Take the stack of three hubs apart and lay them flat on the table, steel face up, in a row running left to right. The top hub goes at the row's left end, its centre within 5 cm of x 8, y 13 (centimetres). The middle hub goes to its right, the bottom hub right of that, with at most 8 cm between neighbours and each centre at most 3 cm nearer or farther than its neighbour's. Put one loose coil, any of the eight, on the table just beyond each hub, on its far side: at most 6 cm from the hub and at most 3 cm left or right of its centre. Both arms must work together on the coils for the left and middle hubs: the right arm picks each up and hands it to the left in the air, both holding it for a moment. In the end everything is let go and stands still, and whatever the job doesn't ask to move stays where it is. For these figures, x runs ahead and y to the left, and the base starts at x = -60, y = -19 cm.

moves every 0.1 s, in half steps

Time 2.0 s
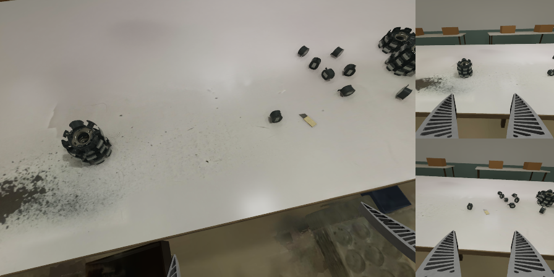C561 R587597271479544587597495525119e614573116 L471592244478543588597502524119e500572088 E500527

R514504503498500500500 L489502495 E500498
R529508509496500501500 L478502488498498501500
R559514519492502500483 L456504478494498500500
R580516527490502499484 L439506470492496500500
R595518530488502499480 L426502465491494502500
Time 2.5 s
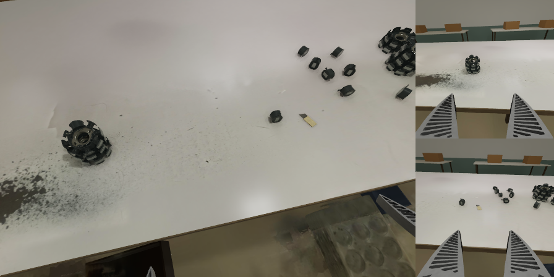C561 R599601274480550584597497525098e619572121 L461593238475547585596504526119e496571087 E500527

R601518532485504500488 L427504463491496502500
R590514529488504499485 L436502467494496500500
R572508526490502499492 L447502474494498500500
R551506519494502500492 L465500483
R538502514 L472500487498498501500
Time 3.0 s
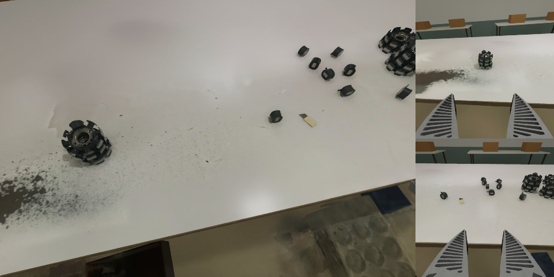C561 R617605280482557580597499523076e627567131 L447594231472550582596506529119e489569085 E500527

R517500506 L489504495
R507498504 L497504497
R499496504 L496502499
R500496502
R500496502
R500496502
R500496502
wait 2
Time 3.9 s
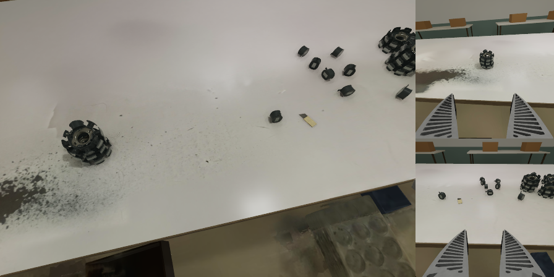C561 R619605280482557580597499523075e628567132 L446594231472551581595506529119e489569085 E500527

B505499501
B510498502
B514497502
B518496503
B520495503
B521494503
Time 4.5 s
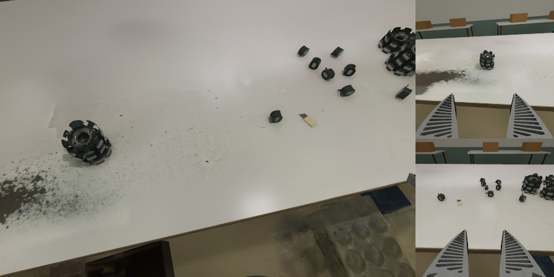C561 R618604284481557580597499523075e627567135 L445594234472551581595506530119e489569088 E500527

B521494502
B521494502
B521494503
B521495503
B521495503
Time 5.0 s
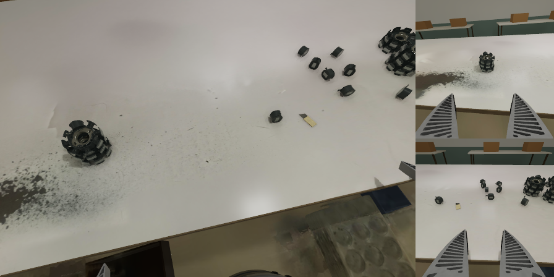C561 R616604291481557580597499524075e627567142 L445594240471551581595506530119e489569094 E500527

B521495503
B521494502
B521494502
B521494503
B521494503
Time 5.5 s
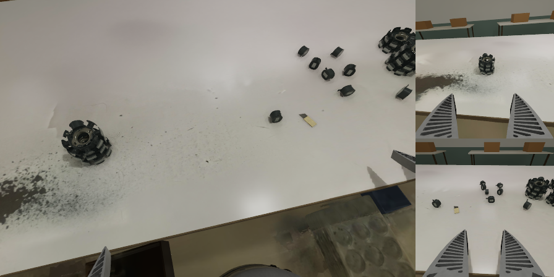C561 R615604298480557580597499524075e627567149 L444594245471551581595506531119e489569100 E500527

B521494503
B521494503
B521494502
B521494502
B521495503
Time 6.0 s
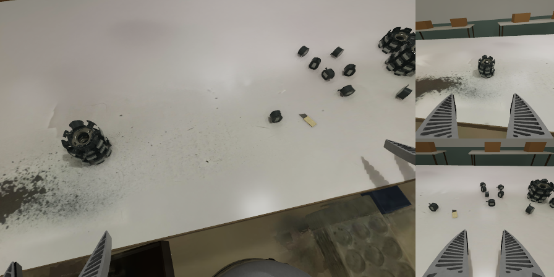C561 R614604304480557580597499525075e626567155 L443594251470551581595506531119e488569106 E500527

B521495503
B521495503
B521494502
B521494503
B521494503
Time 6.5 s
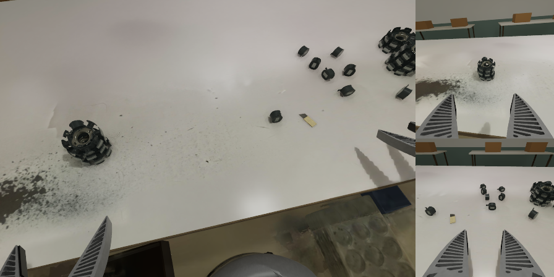C561 R612604311479557579597499526075e626567162 L442594256470551581595506532119e488569112 E500527

B521494503
B521494502
B521494502
B521494503
B521495503
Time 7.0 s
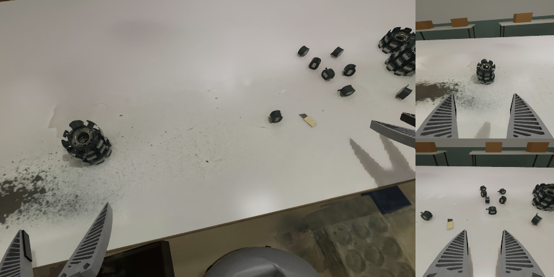C561 R611604318479557579596499526075e625567169 L441594262469551580594506532119e488569118 E500527

B521495503
B521495503
B521494503
B521494502
B521494502
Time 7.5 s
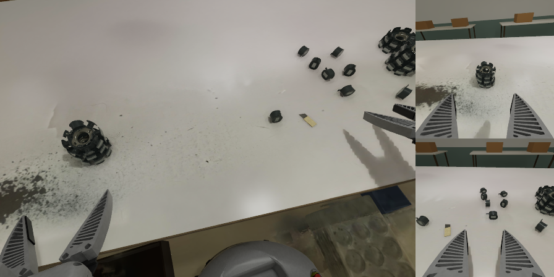C561 R610604324478557579596499527075e625567176 L439594268469551580594506533119e488569123 E500527

B521494503
B521494503
B521494503
B521494502
B521494503
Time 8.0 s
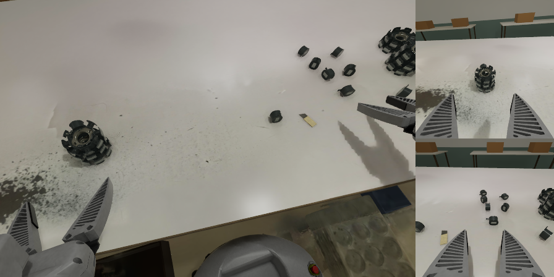C561 R608604331478557579596499527075e624567182 L438594273468551580594506534119e488569129 E500527

B521495503
B521495503
B521495502
B521494502
B521494503
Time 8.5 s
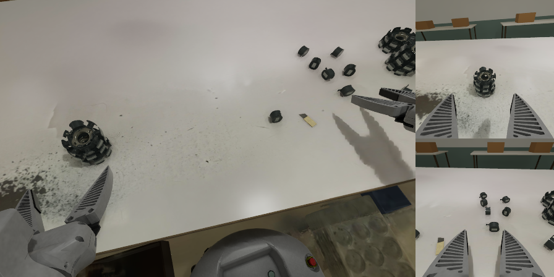C561 R607604337478557579596499528075e624567189 L437594279468551580594506534119e487569135 E500527

B521494503
B521494503
B521494503
B521494502
B521494502
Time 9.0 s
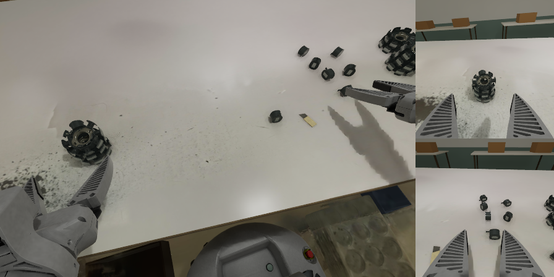C561 R605604344477557579596499529075e623567196 L436594284467551580594506535119e487569141 E500527

B521494502
B521494503
B521495503
B521495503
B521495503
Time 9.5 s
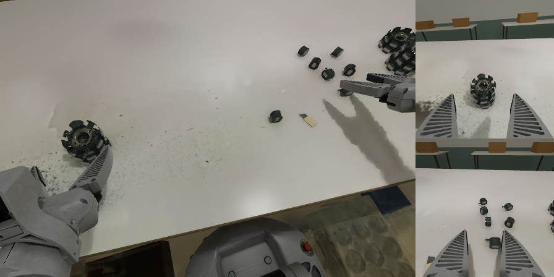C561 R603604351477557579596499529075e622567202 L435594290467551579593506535119e487569147 E500527

B521494503
B521494503
B516495502
B511496501
B507497501
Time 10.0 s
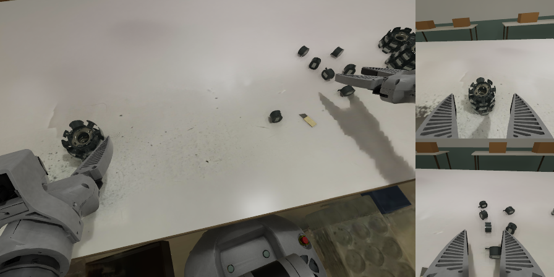C561 R602604356476557578595499530075e622567208 L434594295466551579593506536119e486569152 E500527

hold
hold
hold
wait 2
L495510509
L490518518498500499500
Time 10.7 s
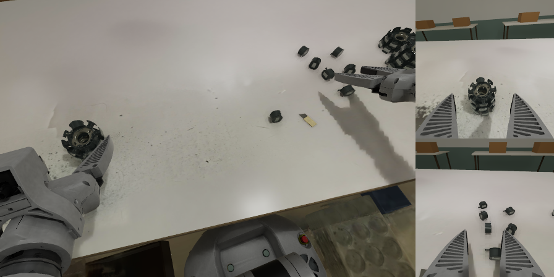C561 R602604357476557578595499530075e622567209 L433596296466551579593506536119e486568153 E500527

L482528534496500499500
L479534546496502499500
L476534547496502499500
L477532545496502499500
L484522537
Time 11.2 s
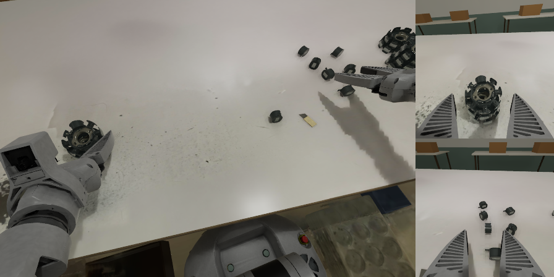C561 R602604357476557578595499530075e622567209 L427606305467555577593506535119e483563161 E500527

L489512528498500499500
L497504516500500500460
L501498509500500500460
L501498504499500502465
L501500503499500502480
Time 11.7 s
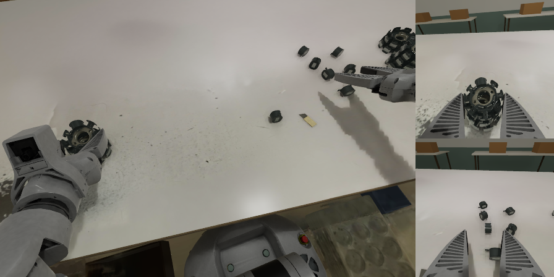C561 R602604357476557578595499530075e622567209 L426607308467556576593507535084e482560164 E500527

L501500503500500500480
L501500503500502500480
L502482501
L502464501
L501454504
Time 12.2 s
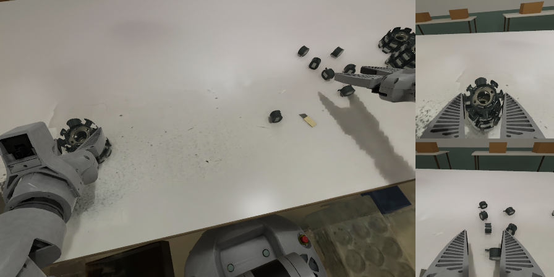C561 R602604357476557578595499530075e622567209 L426603307467556576593507535084e481560164 E500527

L501454504
L503472505
L503486505
L503494503
L503496503
L503494503
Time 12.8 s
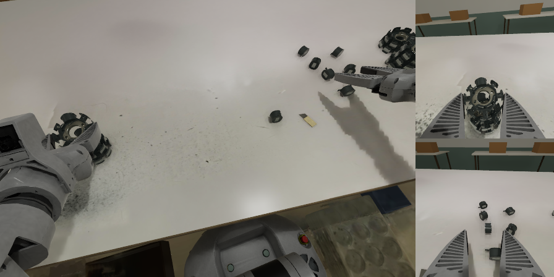C561 R602604357476557578595499530075e622567209 L426599308467556576593507535084e481559165 E500527

L503496503
hold
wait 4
L504502482501498498490
L510504463501496498490
L520516422497492495490
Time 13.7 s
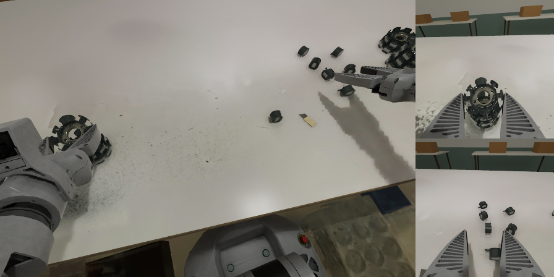C561 R602604357476557578595499530075e622567209 L428598303467556576593505536084e483562161 E500527

L527522393494490492490
L531528380495490490490
L533528376495490490490
L527544399494492492490
L520558427494494494490
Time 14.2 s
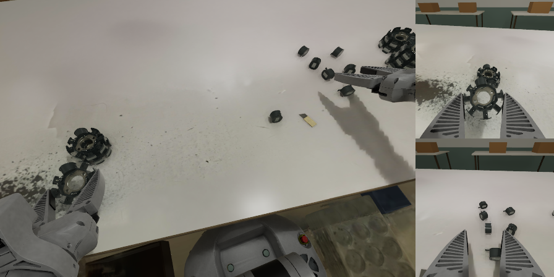C561 R602604357476557578595499530075e622567209 L435603277466560572590500543084e491573146 E500527

L511570455493496496490
L504576474493498496490
L499564489
L498550493
L497528495498498499522
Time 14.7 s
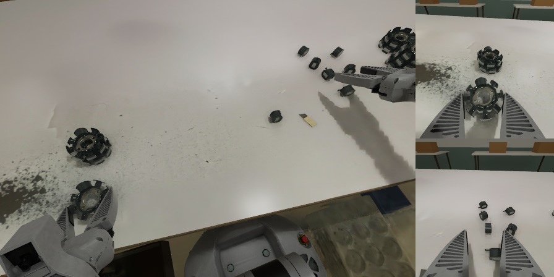C561 R602604357476557578595499530075e622567209 L436616273467563570590499544085e494576141 E500527

L497516495498498499522
L497508497498498499518
L495506496
L496508494
L496510494
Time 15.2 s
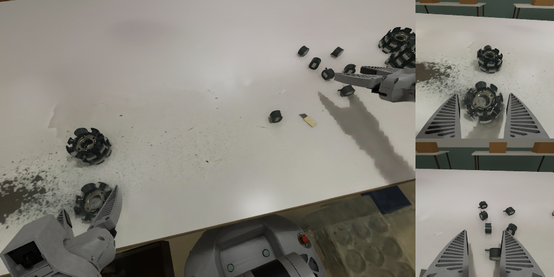C561 R602604357476557578595499530075e622567209 L436617273467563570590499544104e494576141 E500527

L496508494
L497504495
L497502497
hold
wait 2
L500482500501500503500
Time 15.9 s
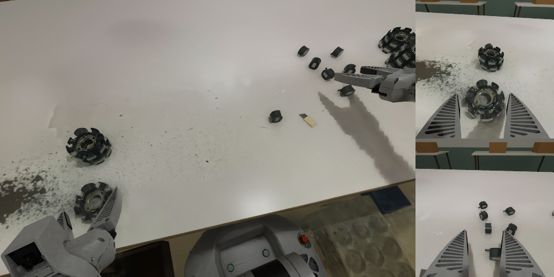C561 R602604357476557578595499530075e622567209 L436617272466564569590499545104e494576141 E500527

L500464500503500503500
L499436510507502504500
L499420516509502505500
L494434549507510511508
L489456577503518516508
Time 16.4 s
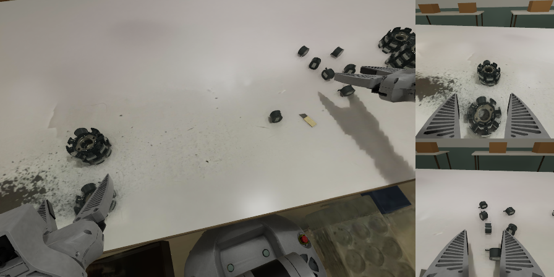C561 R602604357476557578595499530075e622567209 L435604278465559573591503541109e491574144 E500527

L482474587500518519511
L479482583500516519507
L483488564500512513506
L485488544499508508500
L494492525
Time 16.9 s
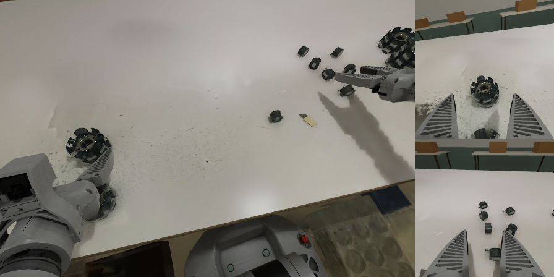C561 R602604357476557578595499530075e622567209 L431602294467556576594514531119e482566152 E500527

L498494512
L503496505
L505498504
L505498504
L503498503
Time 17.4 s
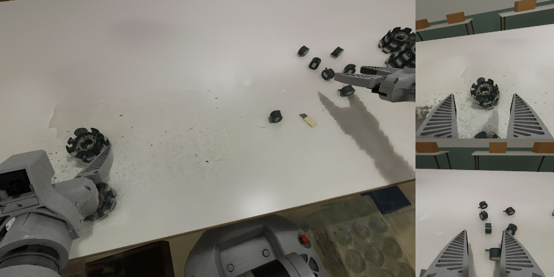C561 R602604357476557578595499530075e622567209 L431601294467556576594515530119e481566153 E500527

hold
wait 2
L497508509
L492518518
L485532533496500499500
L482538542494502500500
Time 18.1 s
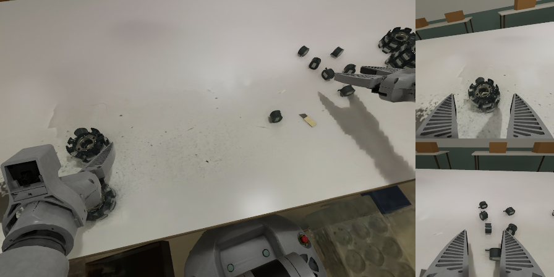C561 R602604357476557578595499530075e622567209 L429606299468557575594515529119e480564156 E500527

L479534546
L477532543496500501500
L485526533
L489516526
L494508513498500499460
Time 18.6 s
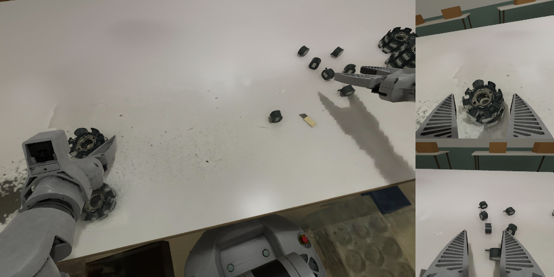C561 R602604357476557578595499530075e622567209 L425613307468559574595516528110e479557164 E500527

L497502503498500499460
L498500499500500500464
L499504497500500500480
L499504497500500500480
L499504497498500499481
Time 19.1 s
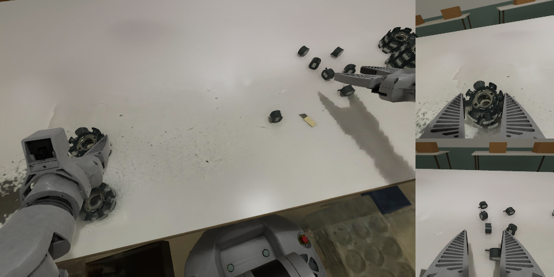C561 R602604357476557578595499530075e622567209 L425612308468559574595516528084e478557165 E500527

L499486497
L499468497
L501456503
L501456504
L501472504
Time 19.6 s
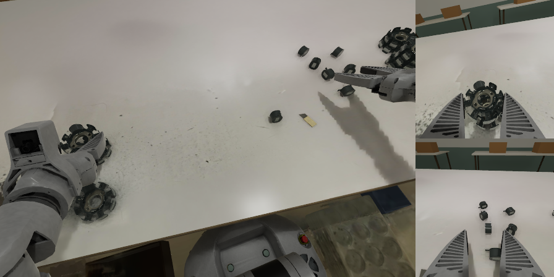C561 R602604357476557578595499530075e622567209 L425606307468560573595516528084e477555166 E500527

L501486504
L501492504
L501492504
L501494504
L501496503
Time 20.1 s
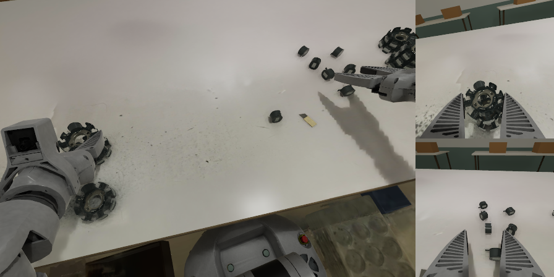C561 R602604357476557578595499530075e622567209 L425605307468560574595516528084e477555166 E500527

L501496503
hold
hold
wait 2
L516500491
L530500480501500496490
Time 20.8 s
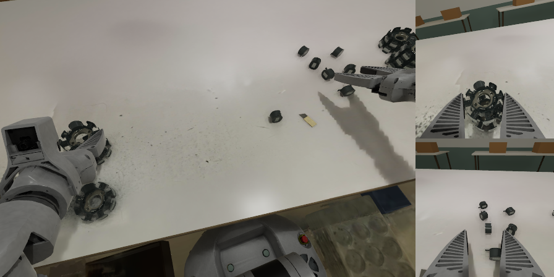C561 R602604357476557578595499530075e622567209 L427604307469559574595516528084e478557164 E500527

L558504458503500492490
L582504443503500491490
L603508431502500488490
L611508425503500486490
L608510428503500486490
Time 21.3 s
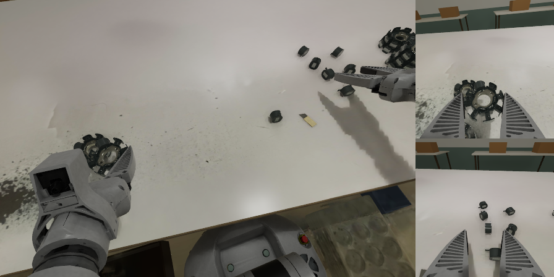C561 R602604357476557578595499530075e622566209 L449602293474559577596507528084e488570152 E500527

L601512432502500488490
L576524447501500490490
L558536460501502490490
L534554473498500493490
L520564484495500496490
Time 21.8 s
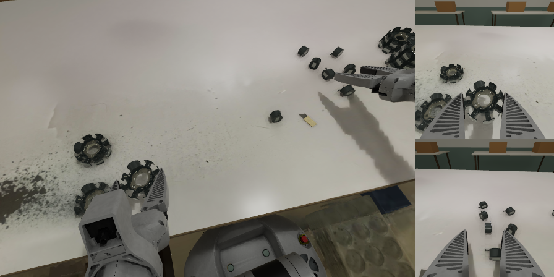C561 R602604357476557578595499530075e622567209 L465610283479560577596499527084e498577142 E500527

L509560491494500498490
L500548494
L497526497497498501523
L497514497497498501523
L498506499498498499518
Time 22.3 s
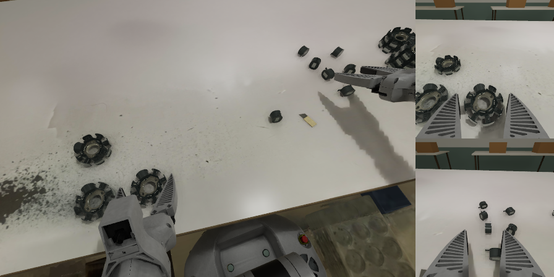C561 R602604357476557578595499530075e622567209 L466616283479561576596499527104e499578141 E500527

L497506497
L497506497
L495508496
L497506497
L497504497
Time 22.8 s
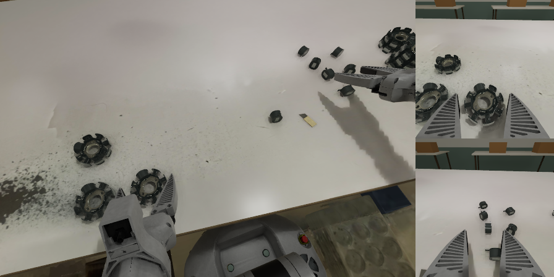C561 R602604357476557578595499530075e622567209 L466617282479562576596499527104e499578141 E500527

hold
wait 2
L500482500502500501500
L500462500
L492436504508500503500
L484420509511500504500
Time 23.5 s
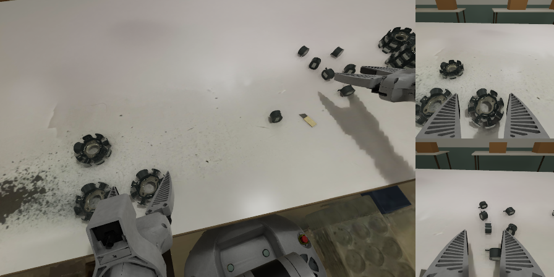C561 R602604357476557578595499530075e622566209 L464609282478560577596500528104e498577142 E500527

L460444520507498504505
L437472530503496505505
L409496539500494506509
L391506548502494507507
L397508544502494507507
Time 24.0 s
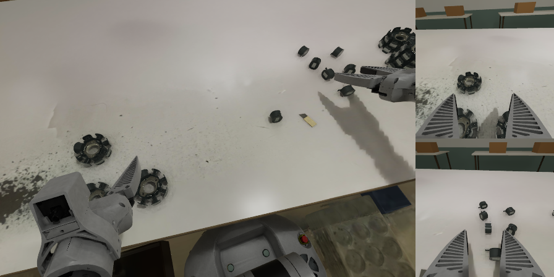C561 R602604357476557578595499530075e622567209 L444607289471558576594504533115e491573148 E500527

L411504538502494507505
L438500528501496504500
L457498522
L481496513
L494494506
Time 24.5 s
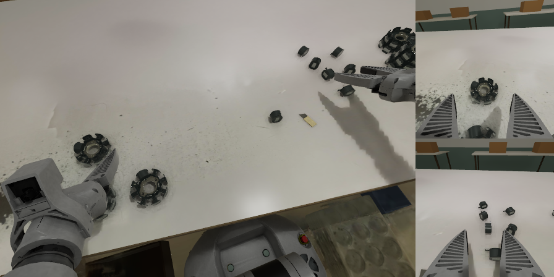C561 R602604357476557578595499530075e622567209 L431608294467557575593507536118e485568153 E500527

L501494504
L501494504
L503496505
L501498503
hold
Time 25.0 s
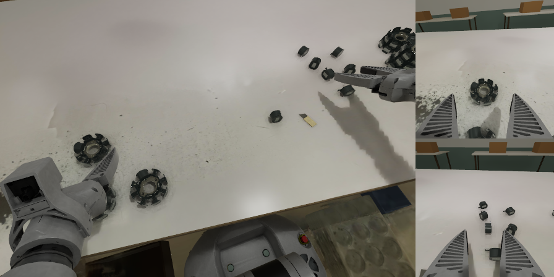C561 R602604357476557578595499530075e622567209 L431608294467557576593507535118e485568154 E500527

hold
L494514517
L488528530498500499500
L482544547496500499500
L477550556494498498500
L480540548
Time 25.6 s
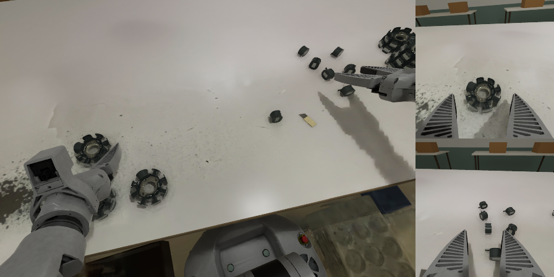C561 R602604357476557578595499530075e622567209 L428618303468560574593506536118e483563161 E500527

L483524539498500499500
L489510520498500499460
L496500507499500502460
L499498502499500502465
L500502500500500500479
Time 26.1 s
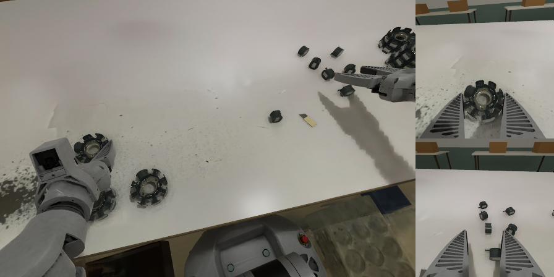C561 R602604357476557578595499530075e622567209 L426620307468560573593506536085e482559166 E500527

L501502498500500500479
L501502498500500500479
L500490500
L500476500
L499456502
L497442503
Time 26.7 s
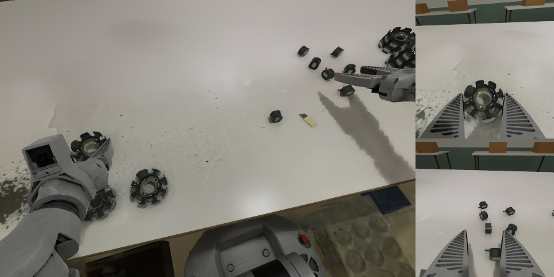C561 R602604357476557578595499530075e622567209 L426615306468561573593506536085e482559166 E500527

L497448503
L499460504
L499478502
L499488502
L499494502
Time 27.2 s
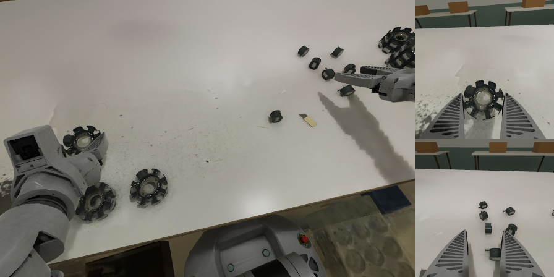C561 R602604357476557578595499530075e622567209 L426609306468560573593506536085e481558166 E500527

L501494503
L501496503
L499496502
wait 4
L518498497500502500490
L534496492500506500490
L573502482499512497490
L597504473499514497490
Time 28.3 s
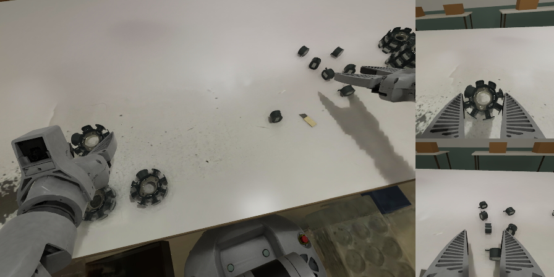C561 R602604357476557578595499530075e622567209 L435606305472560575595506531085e483562163 E500527

L618504468497516497490
L630504465497518495490
L632502466499520496490
L632504466499520496490
L632502464497518495490
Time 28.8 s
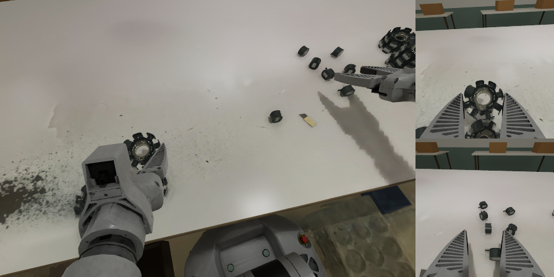C561 R602604357476557578595499530075e622567209 L467605298487560579599503515085e489570154 E500527

L630500463497518495490
L616502467499518496490
L602506471499516496490
L577520477497512497490
L558532484496510499490
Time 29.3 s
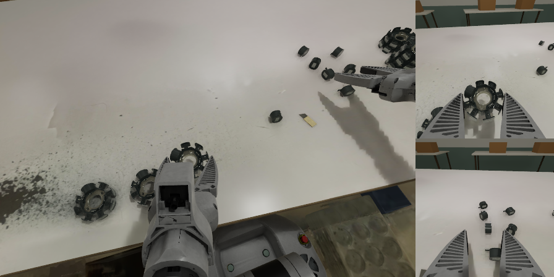C561 R602604357476557578595499530075e622567209 L492606292499561579600500501085e494574149 E500527

L535550489496504499490
L521562492496502499490
L508560494494500500490
L499548496
L496526499497498501521
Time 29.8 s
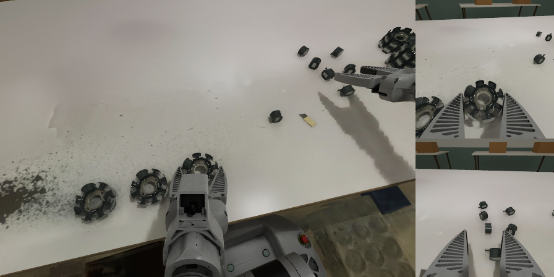C561 R602604357476557578595499530075e622567209 L496616291501563577600499500086e496575146 E500527

L499514497497498501521
L499508497499500502518
L497508497
L497508497
L501508498
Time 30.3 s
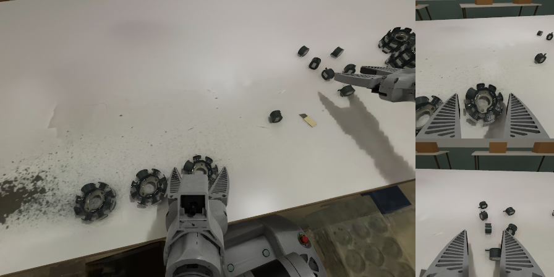C561 R602604357476557578595499530075e622567209 L496617291500563578600500500104e496576146 E500527

L501508498
L499504497
hold
hold
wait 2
R500512513498500499489 L500482500
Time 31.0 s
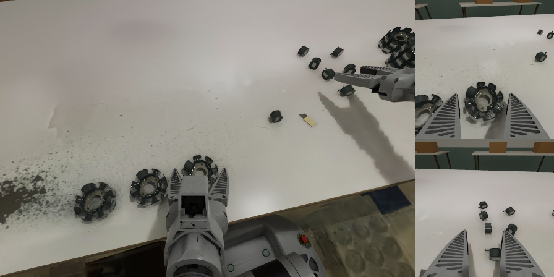C561 R602605357476558578595499530072e621566210 L496617290500564577600500500104e496575146 E500527

R501524523498500499489 L500462500
R498536544498500499472 L507430504
R498548558498502499478 L512410508501498498500
R493544559500502500491 L518430510503488473496
R488538555 L518460508500478449500
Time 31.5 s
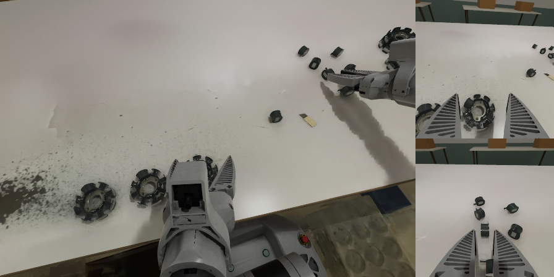C561 R601617368477559577596500529039e619559217 L499603291504562578599488504101e497574151 E500527

R488528542 L518480504497474440492e498498506
R492516531 L515480505497468432495e531508508
R494504517502500501469 L525478508499464422493
R496498507502500501469 L537482510501466422495e600520516
R497498503500500500487 L553486511502474431492
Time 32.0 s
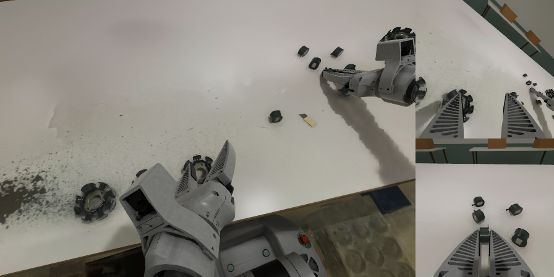C561 R600620373477558578596500529021e616553223 L504599292517556581574438528088e508577152 E500527

R497500501501500498488 L542486512502474435495
R499498502501500498488 L544484513503474434493
R497498501500500500488 L544482513503474434495e575500497
R500486500 L544480515502474435492e539508473
R500472500 L527496507499472439495
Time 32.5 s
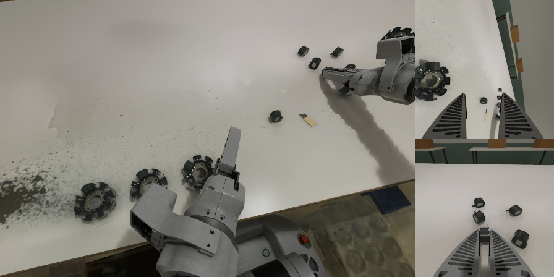C561 R600618373477558578596500529021e616552223 L514594296525541588520409536074e527578151 E500527

R500452500 L518506502496476448495
R503444499 L518504502498482455500e512510464
R503452499 L513502500500486468500e501508471
R503466499 L503508497498490480500
R502484501 L501502498499496489500
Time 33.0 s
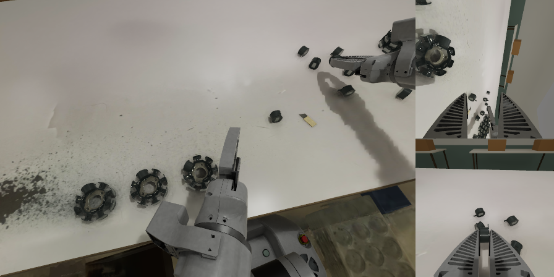C561 R600607373477559578596499529021e617553223 L518593296525534591489408538070e530580144 E500527

R502496501
hold
hold
hold
R489496490501496503507
R475496481501494503500
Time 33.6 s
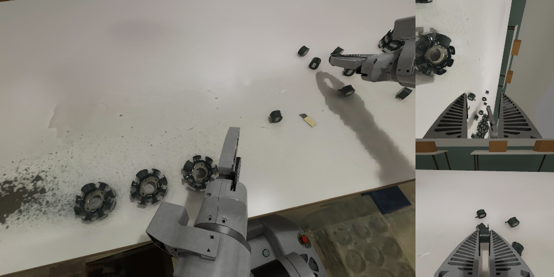C561 R598606372476558578595500530021e617554221 L518593296525534591487408538070e530580144 E500527

R451500456501490504500
R426500437501486509500
R408502423503484511500
R401504417503482511500
R397504411501482511500
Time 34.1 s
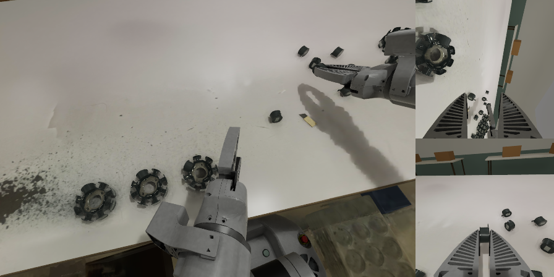C561 R579603357461553576591506542021e617565210 L518593296525534591487408538070e530580145 E500527

R397502411501482509500
R396500413503480511500
R398500413503480511500
R400498414503482511500
R396494415503482511500
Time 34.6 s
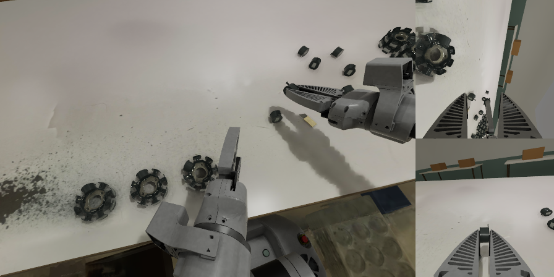C561 R553601337445546570582513556021e615573197 L518593296525534591487408538070e530580145 E500527

R396494415503480511500
R397494415504480512500
R403494417504482512500
R407494418503482511500
R422494432501486509500
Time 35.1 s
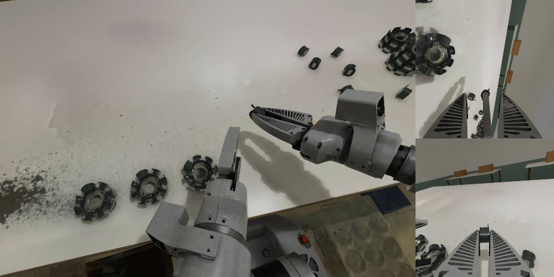C561 R529599317431538561570518569021e613577186 L518593296525534591487408538070e530580145 E500527

R434494444501488509500
R452496461502492507500
R466498470501494504500
R482500484
R492498493
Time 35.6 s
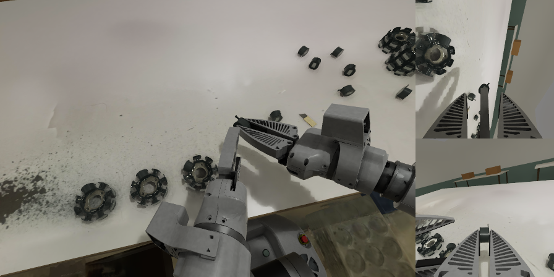C561 R521598310426535558566520573021e612578183 L518593296525534591487408538070e530580145 E500527

R496500494
R496500494
R496500494
R495498496
hold
hold
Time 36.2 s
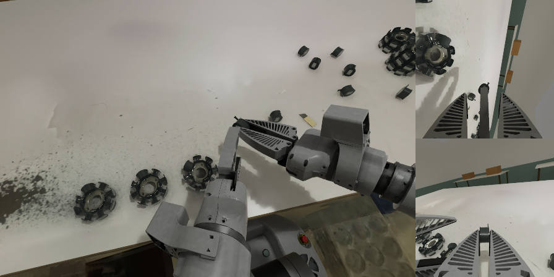C561 R520598310426535557566520573021e612578182 L518593296525534591487408538070e530580145 E500527

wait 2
L507506517
L513510532
L518514552500500500491
L520520566500500500491e450498523
L516516554501500503491e442500516
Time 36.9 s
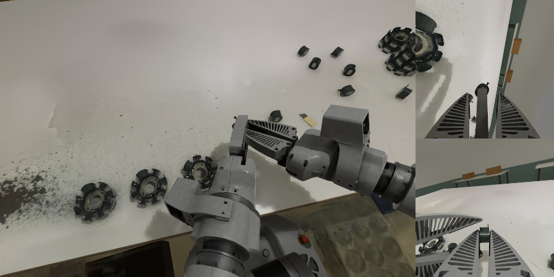C561 R520598310426535557566520573021e612578182 L523596307526533591487408538059e526579149 E500527

L495522534
L496510518499498502460
L500500506500500500460e487500502
L499498502500500500480e488500498
L500500500500500500481
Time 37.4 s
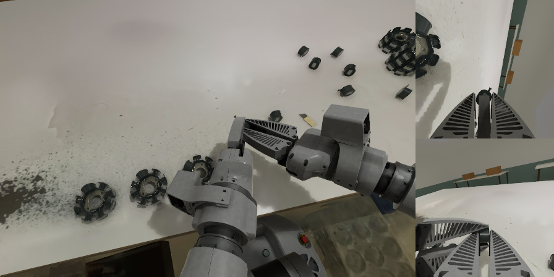C561 R520598310426535557566520573021e612578182 L522598310525534591487408538034e521579151 E500527

L500500500500500500481
L500500500500500500481
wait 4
R500502500500500500524
R500502500500500500524
R500502500500500500515
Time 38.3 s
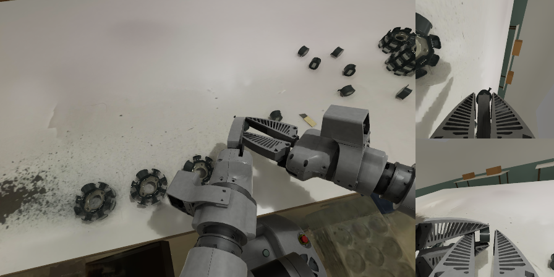C561 R520598310426535557565520573042e612578182 L522598310524534591487408538034e520579151 E500527

hold
hold
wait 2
R505498497
R511496493
R521490488 L482502496499504510490e453500495
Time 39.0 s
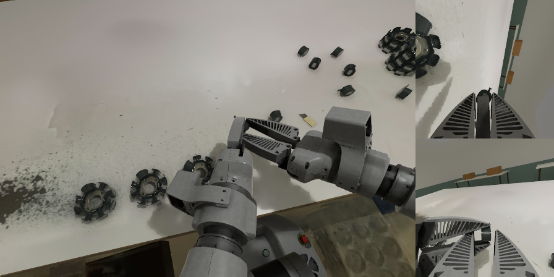C561 R521597308425535557565520573044e613578181 L523598310525534591488408538034e518578151 E500527

R530488485 L464504494498506518490e428498495
R537488478 L409514489492510537490
R544488477 L385514485489516551490
R546494484499504497500 L368508484489520559490
R543500491499506496500 L356510482487522563490
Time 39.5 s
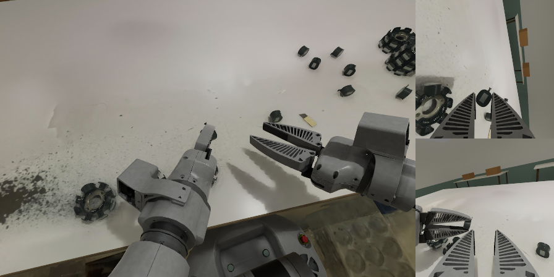C561 R529595303426535558566520572044e616580177 L500602306522550584528414544034e495572153 E500527

R539504503497516491507 L350508482489522566490
R540510511494524485507 L351508480488522568490
R535512516495528484511 L353506480487522565490
R539518523495532484508 L351504480487522565490
R537518527495532484510 L348502481489522566490
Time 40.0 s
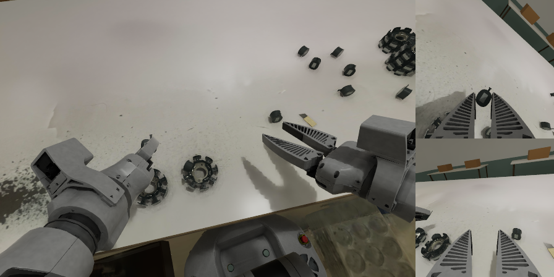C561 R540600307447547571583513554057e609579172 L465606301504567574578451540034e471555156 E500527

R537516529492530485507 L349502479487522563490
R532514530494528485509 L357502480489518559490
R527514526496526486507 L365498482490516556490
R524512523496522488508 L403504489494514542490
R523510520495520490505 L429506493496510530490
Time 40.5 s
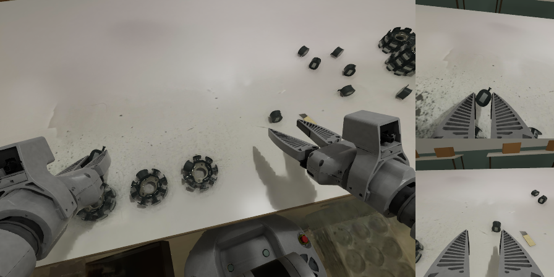C561 R548605313471556577594504533070e597574172 L436610296484571569596495527034e459540156 E500527

R517504518496516492505e482488515 L455530496495504515490
R514504515498514493500e492492516 L466546499492500504490
R516502516500510494500 L480544502494498500490
R509498511501506496500 L490528505
R504494508 L498512506500500500521
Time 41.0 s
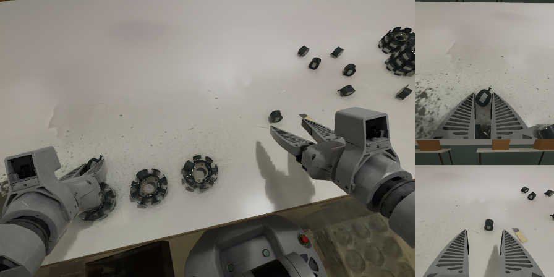C561 R551607315480559579597500525073e594572174 L431620295482574565596500526035e460538159 E500527

R504494506 L499504504500500500521
R504494506 L497498503500500500517
R504494506 L497498503
R503496505 L497496503
R503496503 L497498501
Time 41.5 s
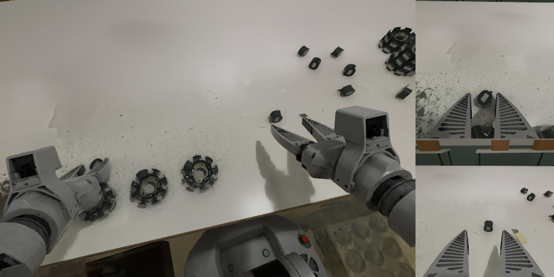C561 R551606316481558579597499524073e593572175 L431620295482574565596500526053e460537160 E500527

hold
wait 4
R502510513500500500493 L499482502
R502518526500500500493 L499464502
R500534544498500499480 L508434503
R498544556499500502484 L512418502
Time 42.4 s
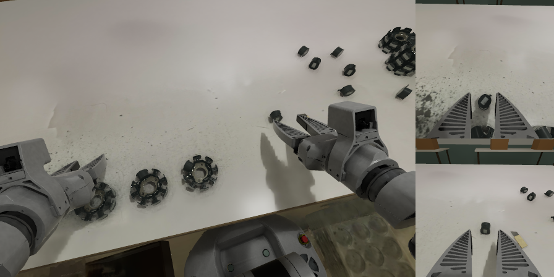C561 R552611322482559579597499523052e594571179 L431611295482574565596500527053e459537159 E500527

R492546556499500502494e521498551 L542434501506494481500
R489546551e522496549 L569456502510486463500
R498532544 L606486497508482450505
R494522530 L632496497511480442505
R493512515499498502461 L644502497512480439505
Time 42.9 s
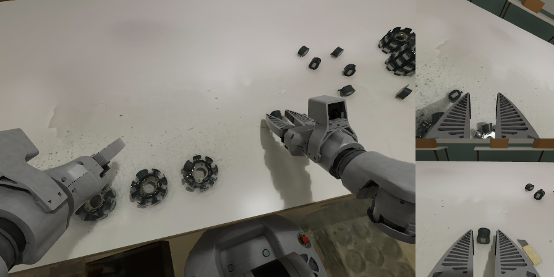C561 R551619332482559579597499524039e596570188 L452600296499570571583461539057e465548156 E500527

R496504505499498502461 L647504496512480439500e559586473
R498502499499500502480 L644498499513478437500e564582466
R496502499499500502482 L626494496512474439500
R496502499499500502482e515506505 L632494495512476439506
R496502499499500502482e517506506 L636492497513476437506
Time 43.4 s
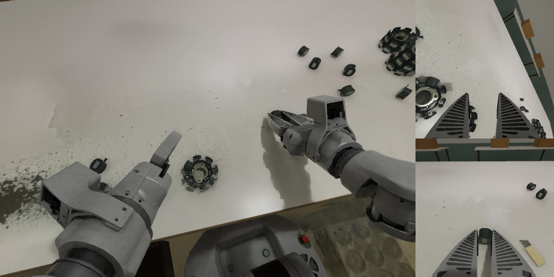C561 R550619332481559579597500524029e597570189 L487597296519555581541420545063e485569149 E500527

R503488503 L632490497512476439505
R498472499 L628490496514476439500e611556451
R498450499 L609490496511480447500e594540453
R497438501 L587496493508484456500
R494446500 L563492496506488468500
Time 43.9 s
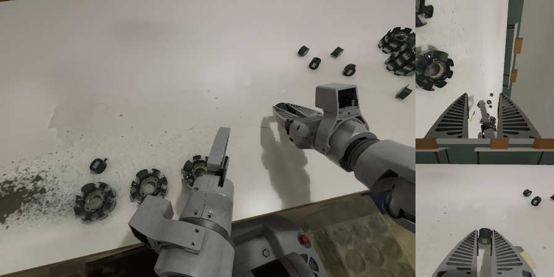C561 R551610333481559579597499524029e597569190 L514594297524537590495408539066e508580139 E500527

R494460500 L546496496505492478500
R494480498 L522496499501496490500e504502487
R496490499e512502508 L507498498e490500492
R496496499e513504506 L494498498
hold
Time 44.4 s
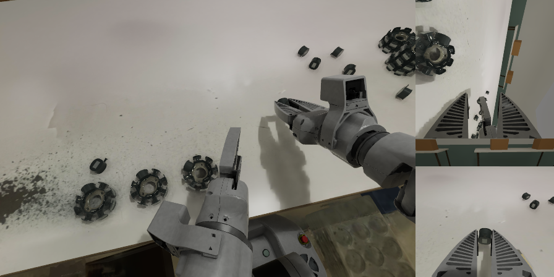C561 R551607333481559579597500523029e597569192 L518593296525534591487408538066e512581137 E500527

R494498498
R494498498
R496498499
hold
hold
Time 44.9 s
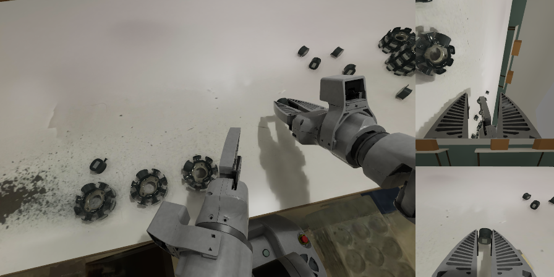C561 R551607332481559579597500524029e598569192 L518593296525534591487408538066e512581137 E500527

hold
hold
R486496491503492503507
R473492480504486508500
R453494459504472514500
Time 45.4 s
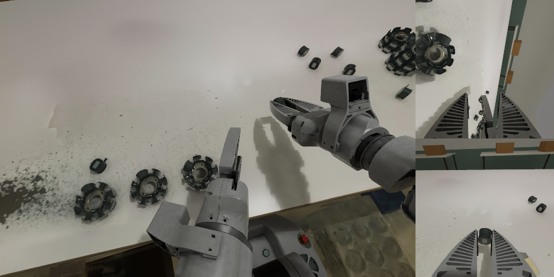C561 R545604330472556578595504532029e601571191 L518593296525534591487408538066e512581137 E500527

R430490443506460521500
R427488434509456524500
R422488430511454525500
R434494438508460520500
R449496449508466515500
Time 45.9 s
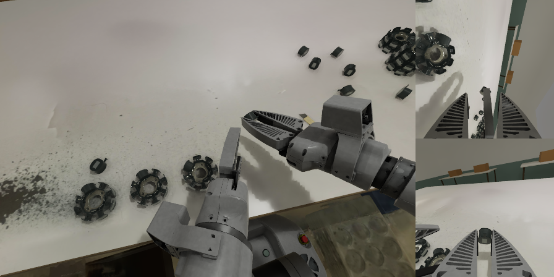C561 R524598314433539564573518566029e618577187 L518593296525534591487408538066e512581137 E500527

R465502465505476510500
R478508478502484507500
R489510488499492504500
R499508496
R501504498
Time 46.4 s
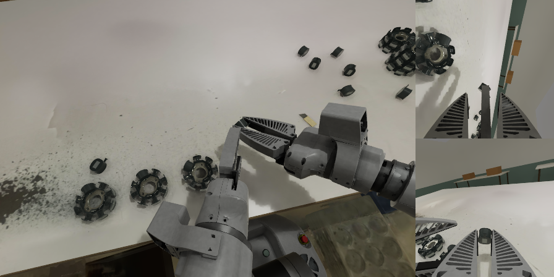C561 R519598310426535557565520573029e622578188 L518593296525534591487408538066e512581138 E500527

R503504499
R503504499
R501504498
R503504499
R502504501
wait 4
L505506516
L510512533
L518518554502500501495
L520520566502500501495e479486550
L517516556500500500492e477486543
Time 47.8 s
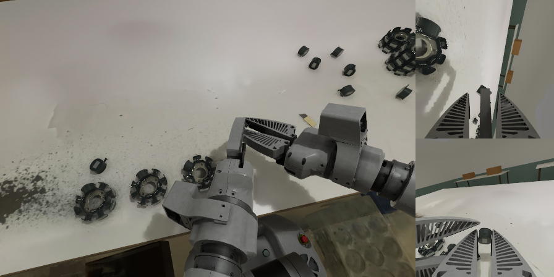C561 R519598310426535557565520573029e622578188 L522597306525534591487408538059e510580144 E500527

L503512541500500500495
L501506522500500500460
L502502507499500502460
L501500503501500503479
L501500503501500503479
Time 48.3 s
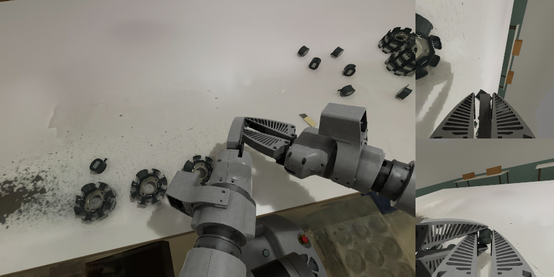C561 R520598311426535557565520573029e622578188 L522598310525534591487408538036e508578148 E500527

L501500503500500500479
hold
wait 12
R499500497500500500524
R499500497500500500524
R499500497500500500515
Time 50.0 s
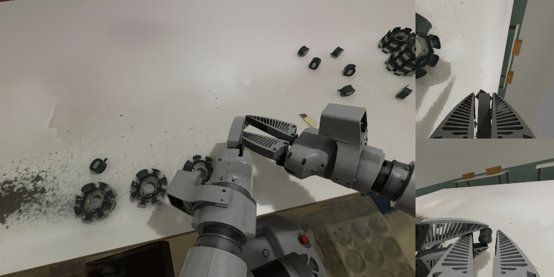C561 R520598310426535557565520573051e622578188 L522598310525534591487408538036e508578148 E500527

hold
hold
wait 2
R511494493
R522488484
R549482474 L488502498499504510490
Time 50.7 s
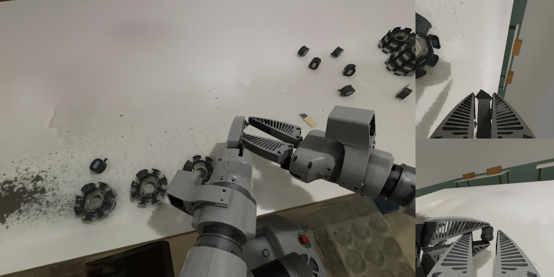C561 R522596308426535557565520573052e624579186 L522598310525534591488408538036e507578148 E500527

R568478466 L476504496498508518490
R583490484499508496500 L453508495496516537490
R592504503497512491500 L435510493494522549490
R601512527495516490506 L420508492493526559490
R607518546496518488506 L414508492494530563490
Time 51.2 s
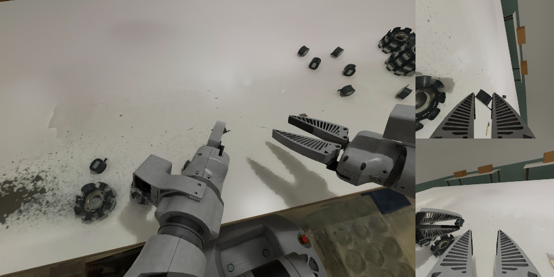C561 R545595309433540563573518566055e632580182 L508602308524548585529413541036e491571152 E500527

R608520551496520488507 L408508492493530565490
R609518553496520488504 L405506494493528565490
R607516552496520488506 L408504492493528565490
R608516555496520488500 L406504492493528565490
R608514557497520489506 L404504491494528563490
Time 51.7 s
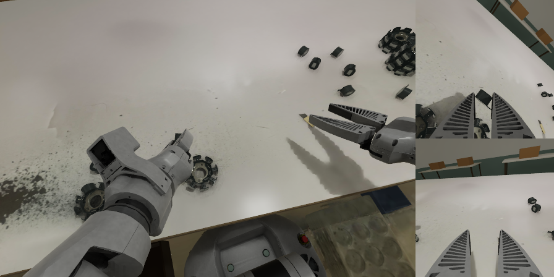C561 R572600321450549571585512552064e635579186 L484606306512564576580448531036e471554158 E500527

R611514558497520489500 L404502491494528563490
R615516559496522488505 L410504491492528561490
R615514559496522486500 L418506494494526557490
R608512557498520487505 L436508496495520547490
R606510556497518489500 L456510498496516537490
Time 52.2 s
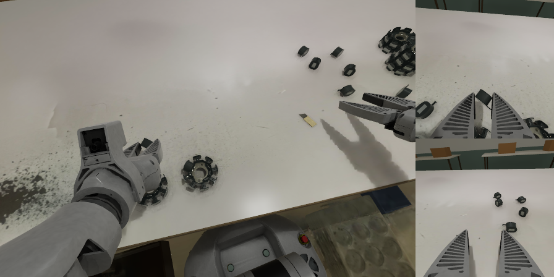C561 R598605334468556576593504536071e637576192 L465610304495570571599495513036e463541162 E500527

R590508547499516491500 L473530499494508517490
R577502540499514491500 L477546499492502504490
R553500530499510496500 L485548499494500500490
R542496525499508496500 L497536501496500499490
R525496515 L502520501498500499521
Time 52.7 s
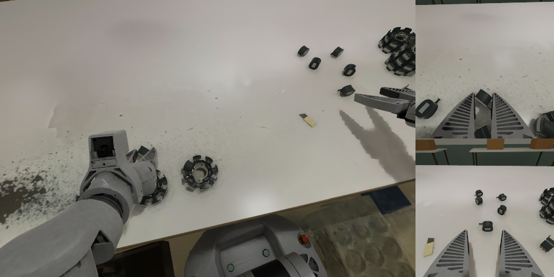C561 R612607341477559578596500528071e638574197 L461619303493573567599500511037e463539164 E500527

R514494509 L502506501498500499521
R509496505 L504500501500500500518
R509496505 L504502499
R509496505 L504504499
R507498504 L503500499
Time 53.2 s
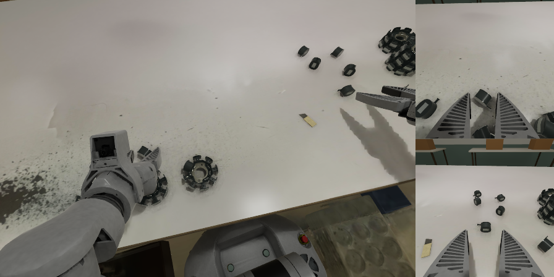C561 R613607341478559578596499527071e638573197 L461620304493574567599500511056e463539165 E500527

R505498504
hold
hold
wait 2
R497508509 L501484498
R495516522 L501468496
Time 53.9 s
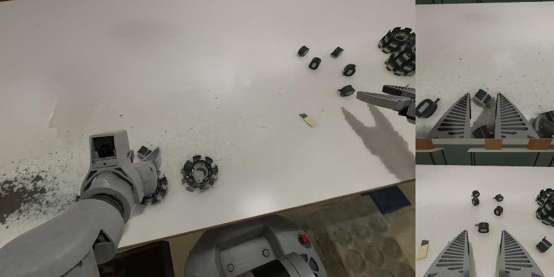C561 R614608343479559578596499527071e638573198 L461618303493574567599500511056e462538164 E500527

R485530537502498501489 L496442492
R482538549502496501489 L492422487
R484538549499498502495 L468434470506498502500
R486532548 L447456455509496503500
R485522537 L422484432513492504500
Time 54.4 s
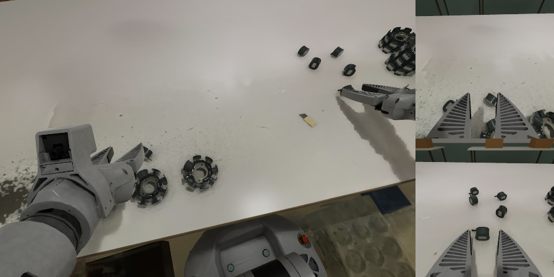C561 R611618354478559578596499527060e635570204 L453602297491569571599500513056e458536154 E500527

R485516525 L406492420518490504500
R487506513502498501460 L406504414516490503500
R489502503500498500460 L410506415514492503500
R492502499500498500470 L425506427512494502500
R492502497500500500479 L439510437509494503500
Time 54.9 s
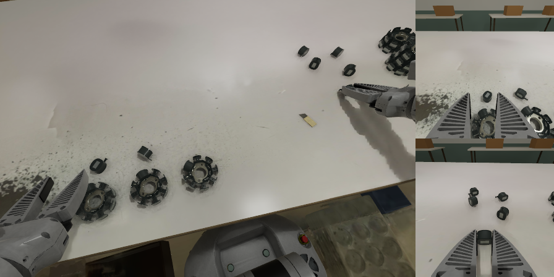C561 R611619356478558578596499527032e634568207 L430598279482557580598500522056e453535128 E500527

R492502497500500500479 L462510456506496502500
R492502497500498500479 L477510469
R494488498 L490504486
R498472499 L497502497e504510493
R500450500 Le505512497
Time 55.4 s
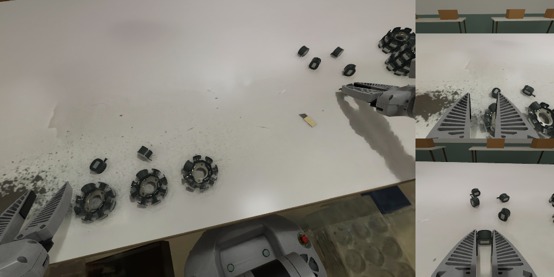C561 R610616356478559578596499528032e634568207 L426599275481556581597500523056e453534122 E500527

R501434503 L503506499
R499442504 L499504497
R499456504
R499476504
R499488504
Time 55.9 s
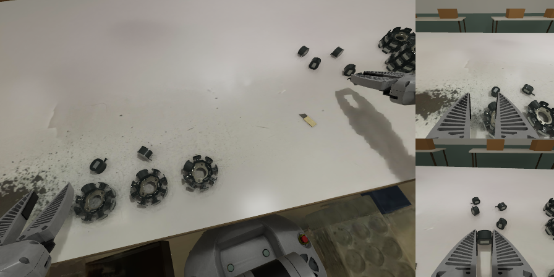C561 R610607356478559578596499528032e634566209 L426599274481556581597500523056e453534122 E500527

R497494501
R497496501
R497496501
R497496501
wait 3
R483498494
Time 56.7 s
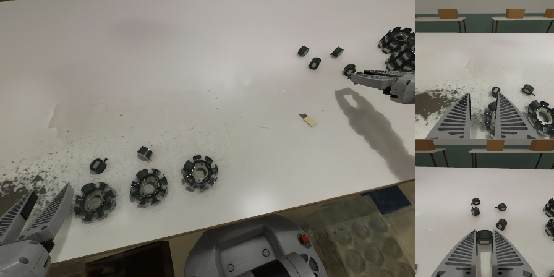C561 R609606356478558578596499528032e634567209 L426599274481556581597500523056e453535122 E500527

R466500487500498500490
R431502473497492501490
R403508461496490499490
R384506455498488499490
R375504452498486499490
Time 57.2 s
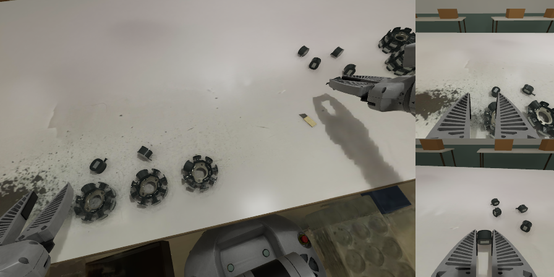C561 R588605349472559576594499535032e627568207 L426599274481556581597500523056e453535122 E500527

R375508450496486499490
R375504450498488499490
R376496455500488500490
R374498454498488499490
R376498455499488497490
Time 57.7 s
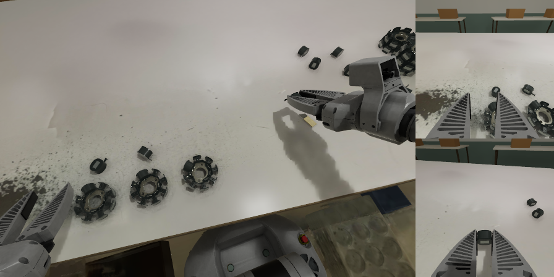C561 R557606336465561571589499545032e615569203 L426599274481556581597500523056e453535122 E500527

R374498454498488499490
R376502455498488499490
R376502455498488499490
R375500456498488499490
R375496456498488499490
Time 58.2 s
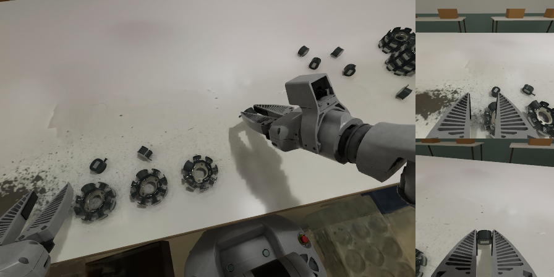C561 R525606324458563565584500554032e601566201 L426599274481556581597500523056e453535122 E500527

R375494456499488497490
R377496457501488498490
R388496463500488500490e459472503
R403500468498490499490e466472508
R431508479500494500490
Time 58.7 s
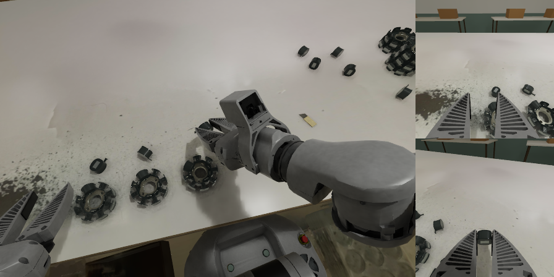C561 R499606315452564560578500562032e590559201 L426599274481556581597500523056e453535122 E500527

R449516483500494500490
R468540487
R477554492
R491552497
R497544497
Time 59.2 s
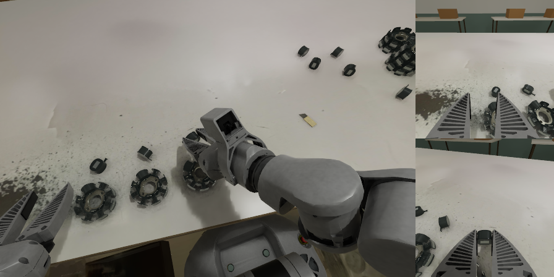C561 R492615313451564559577500564032e588558200 L426599274481556581597500523056e453535122 E500527

R501528496501500498522
R503516497501500498522e509506503
R503510497500500500519e509504503
R507504504
R503502503
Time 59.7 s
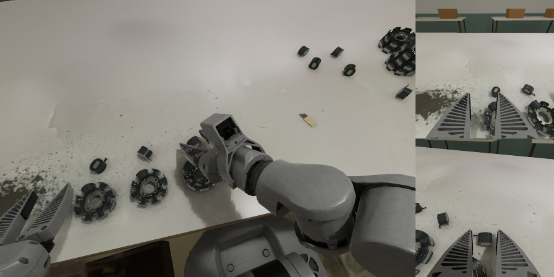C561 R492618312451564559577500564053e589559200 L426599274481556581597500523056e453535122 E500527

R502504501
R500504500
R501506498
R501504498
hold
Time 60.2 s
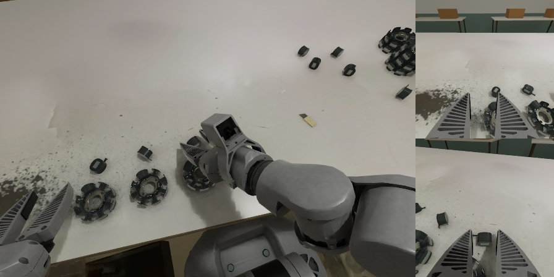C561 R492618312451564559577500564053e589559200 L426599274481556581597500523056e453535122 E500527

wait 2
R506486494
R511472487
R528448478
R542432468
R571440469505502504512
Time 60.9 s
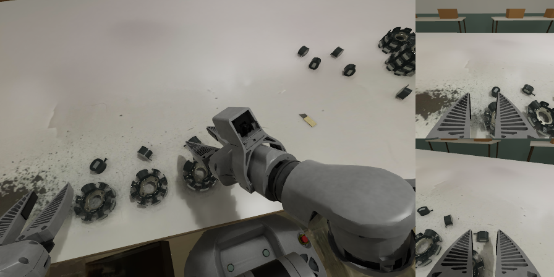C561 R498606308451563560577500563055e593563197 L426599274481556581597500523056e453535122 E500527

R593454474510504508512
R596478477508504507514
R584486482507504504509
R559492486503502503508
R540494488501502503505e546518494
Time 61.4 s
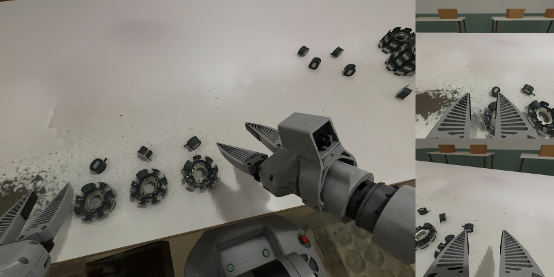C561 R517599304449556566579500561073e607574190 L426599274481556581597500523056e453535122 E500527

R519498494e531508502
R512498502
hold
hold
hold
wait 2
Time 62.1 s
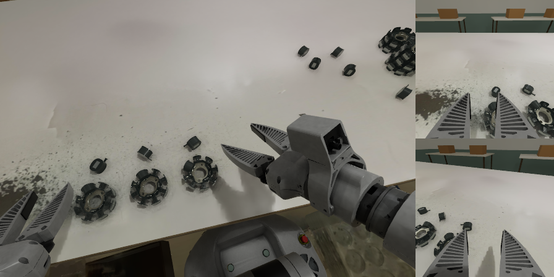C561 R519599303450556566579500561074e610575190 L426599274481556581597500523056e453535122 E500527

hold
hold
hold
hold
hold
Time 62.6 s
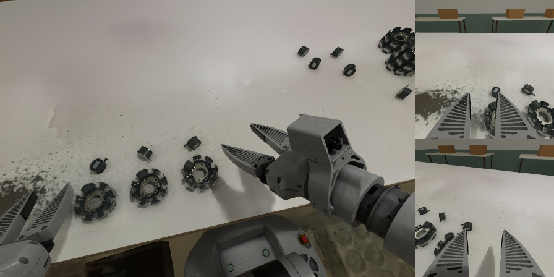C561 R519599303450556566579500561074e610575190 L426599274481556581597500523056e453535122 E500527

hold
hold
hold
hold
hold
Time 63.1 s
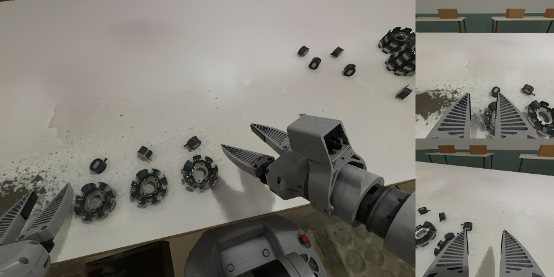C561 R519599303450556566579500561074e610575190 L426599274481556581597500523056e453535122 E500527

hold
hold
hold
hold
hold
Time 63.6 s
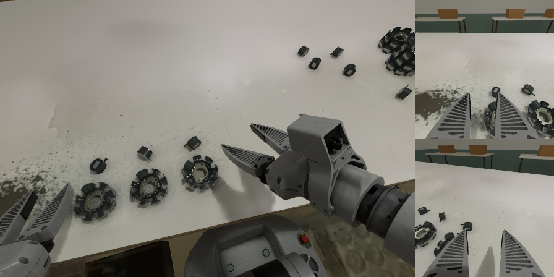C561 R519599303450556566579500561074e610575190 L426599274481556581597500523056e453535122 E500527

done
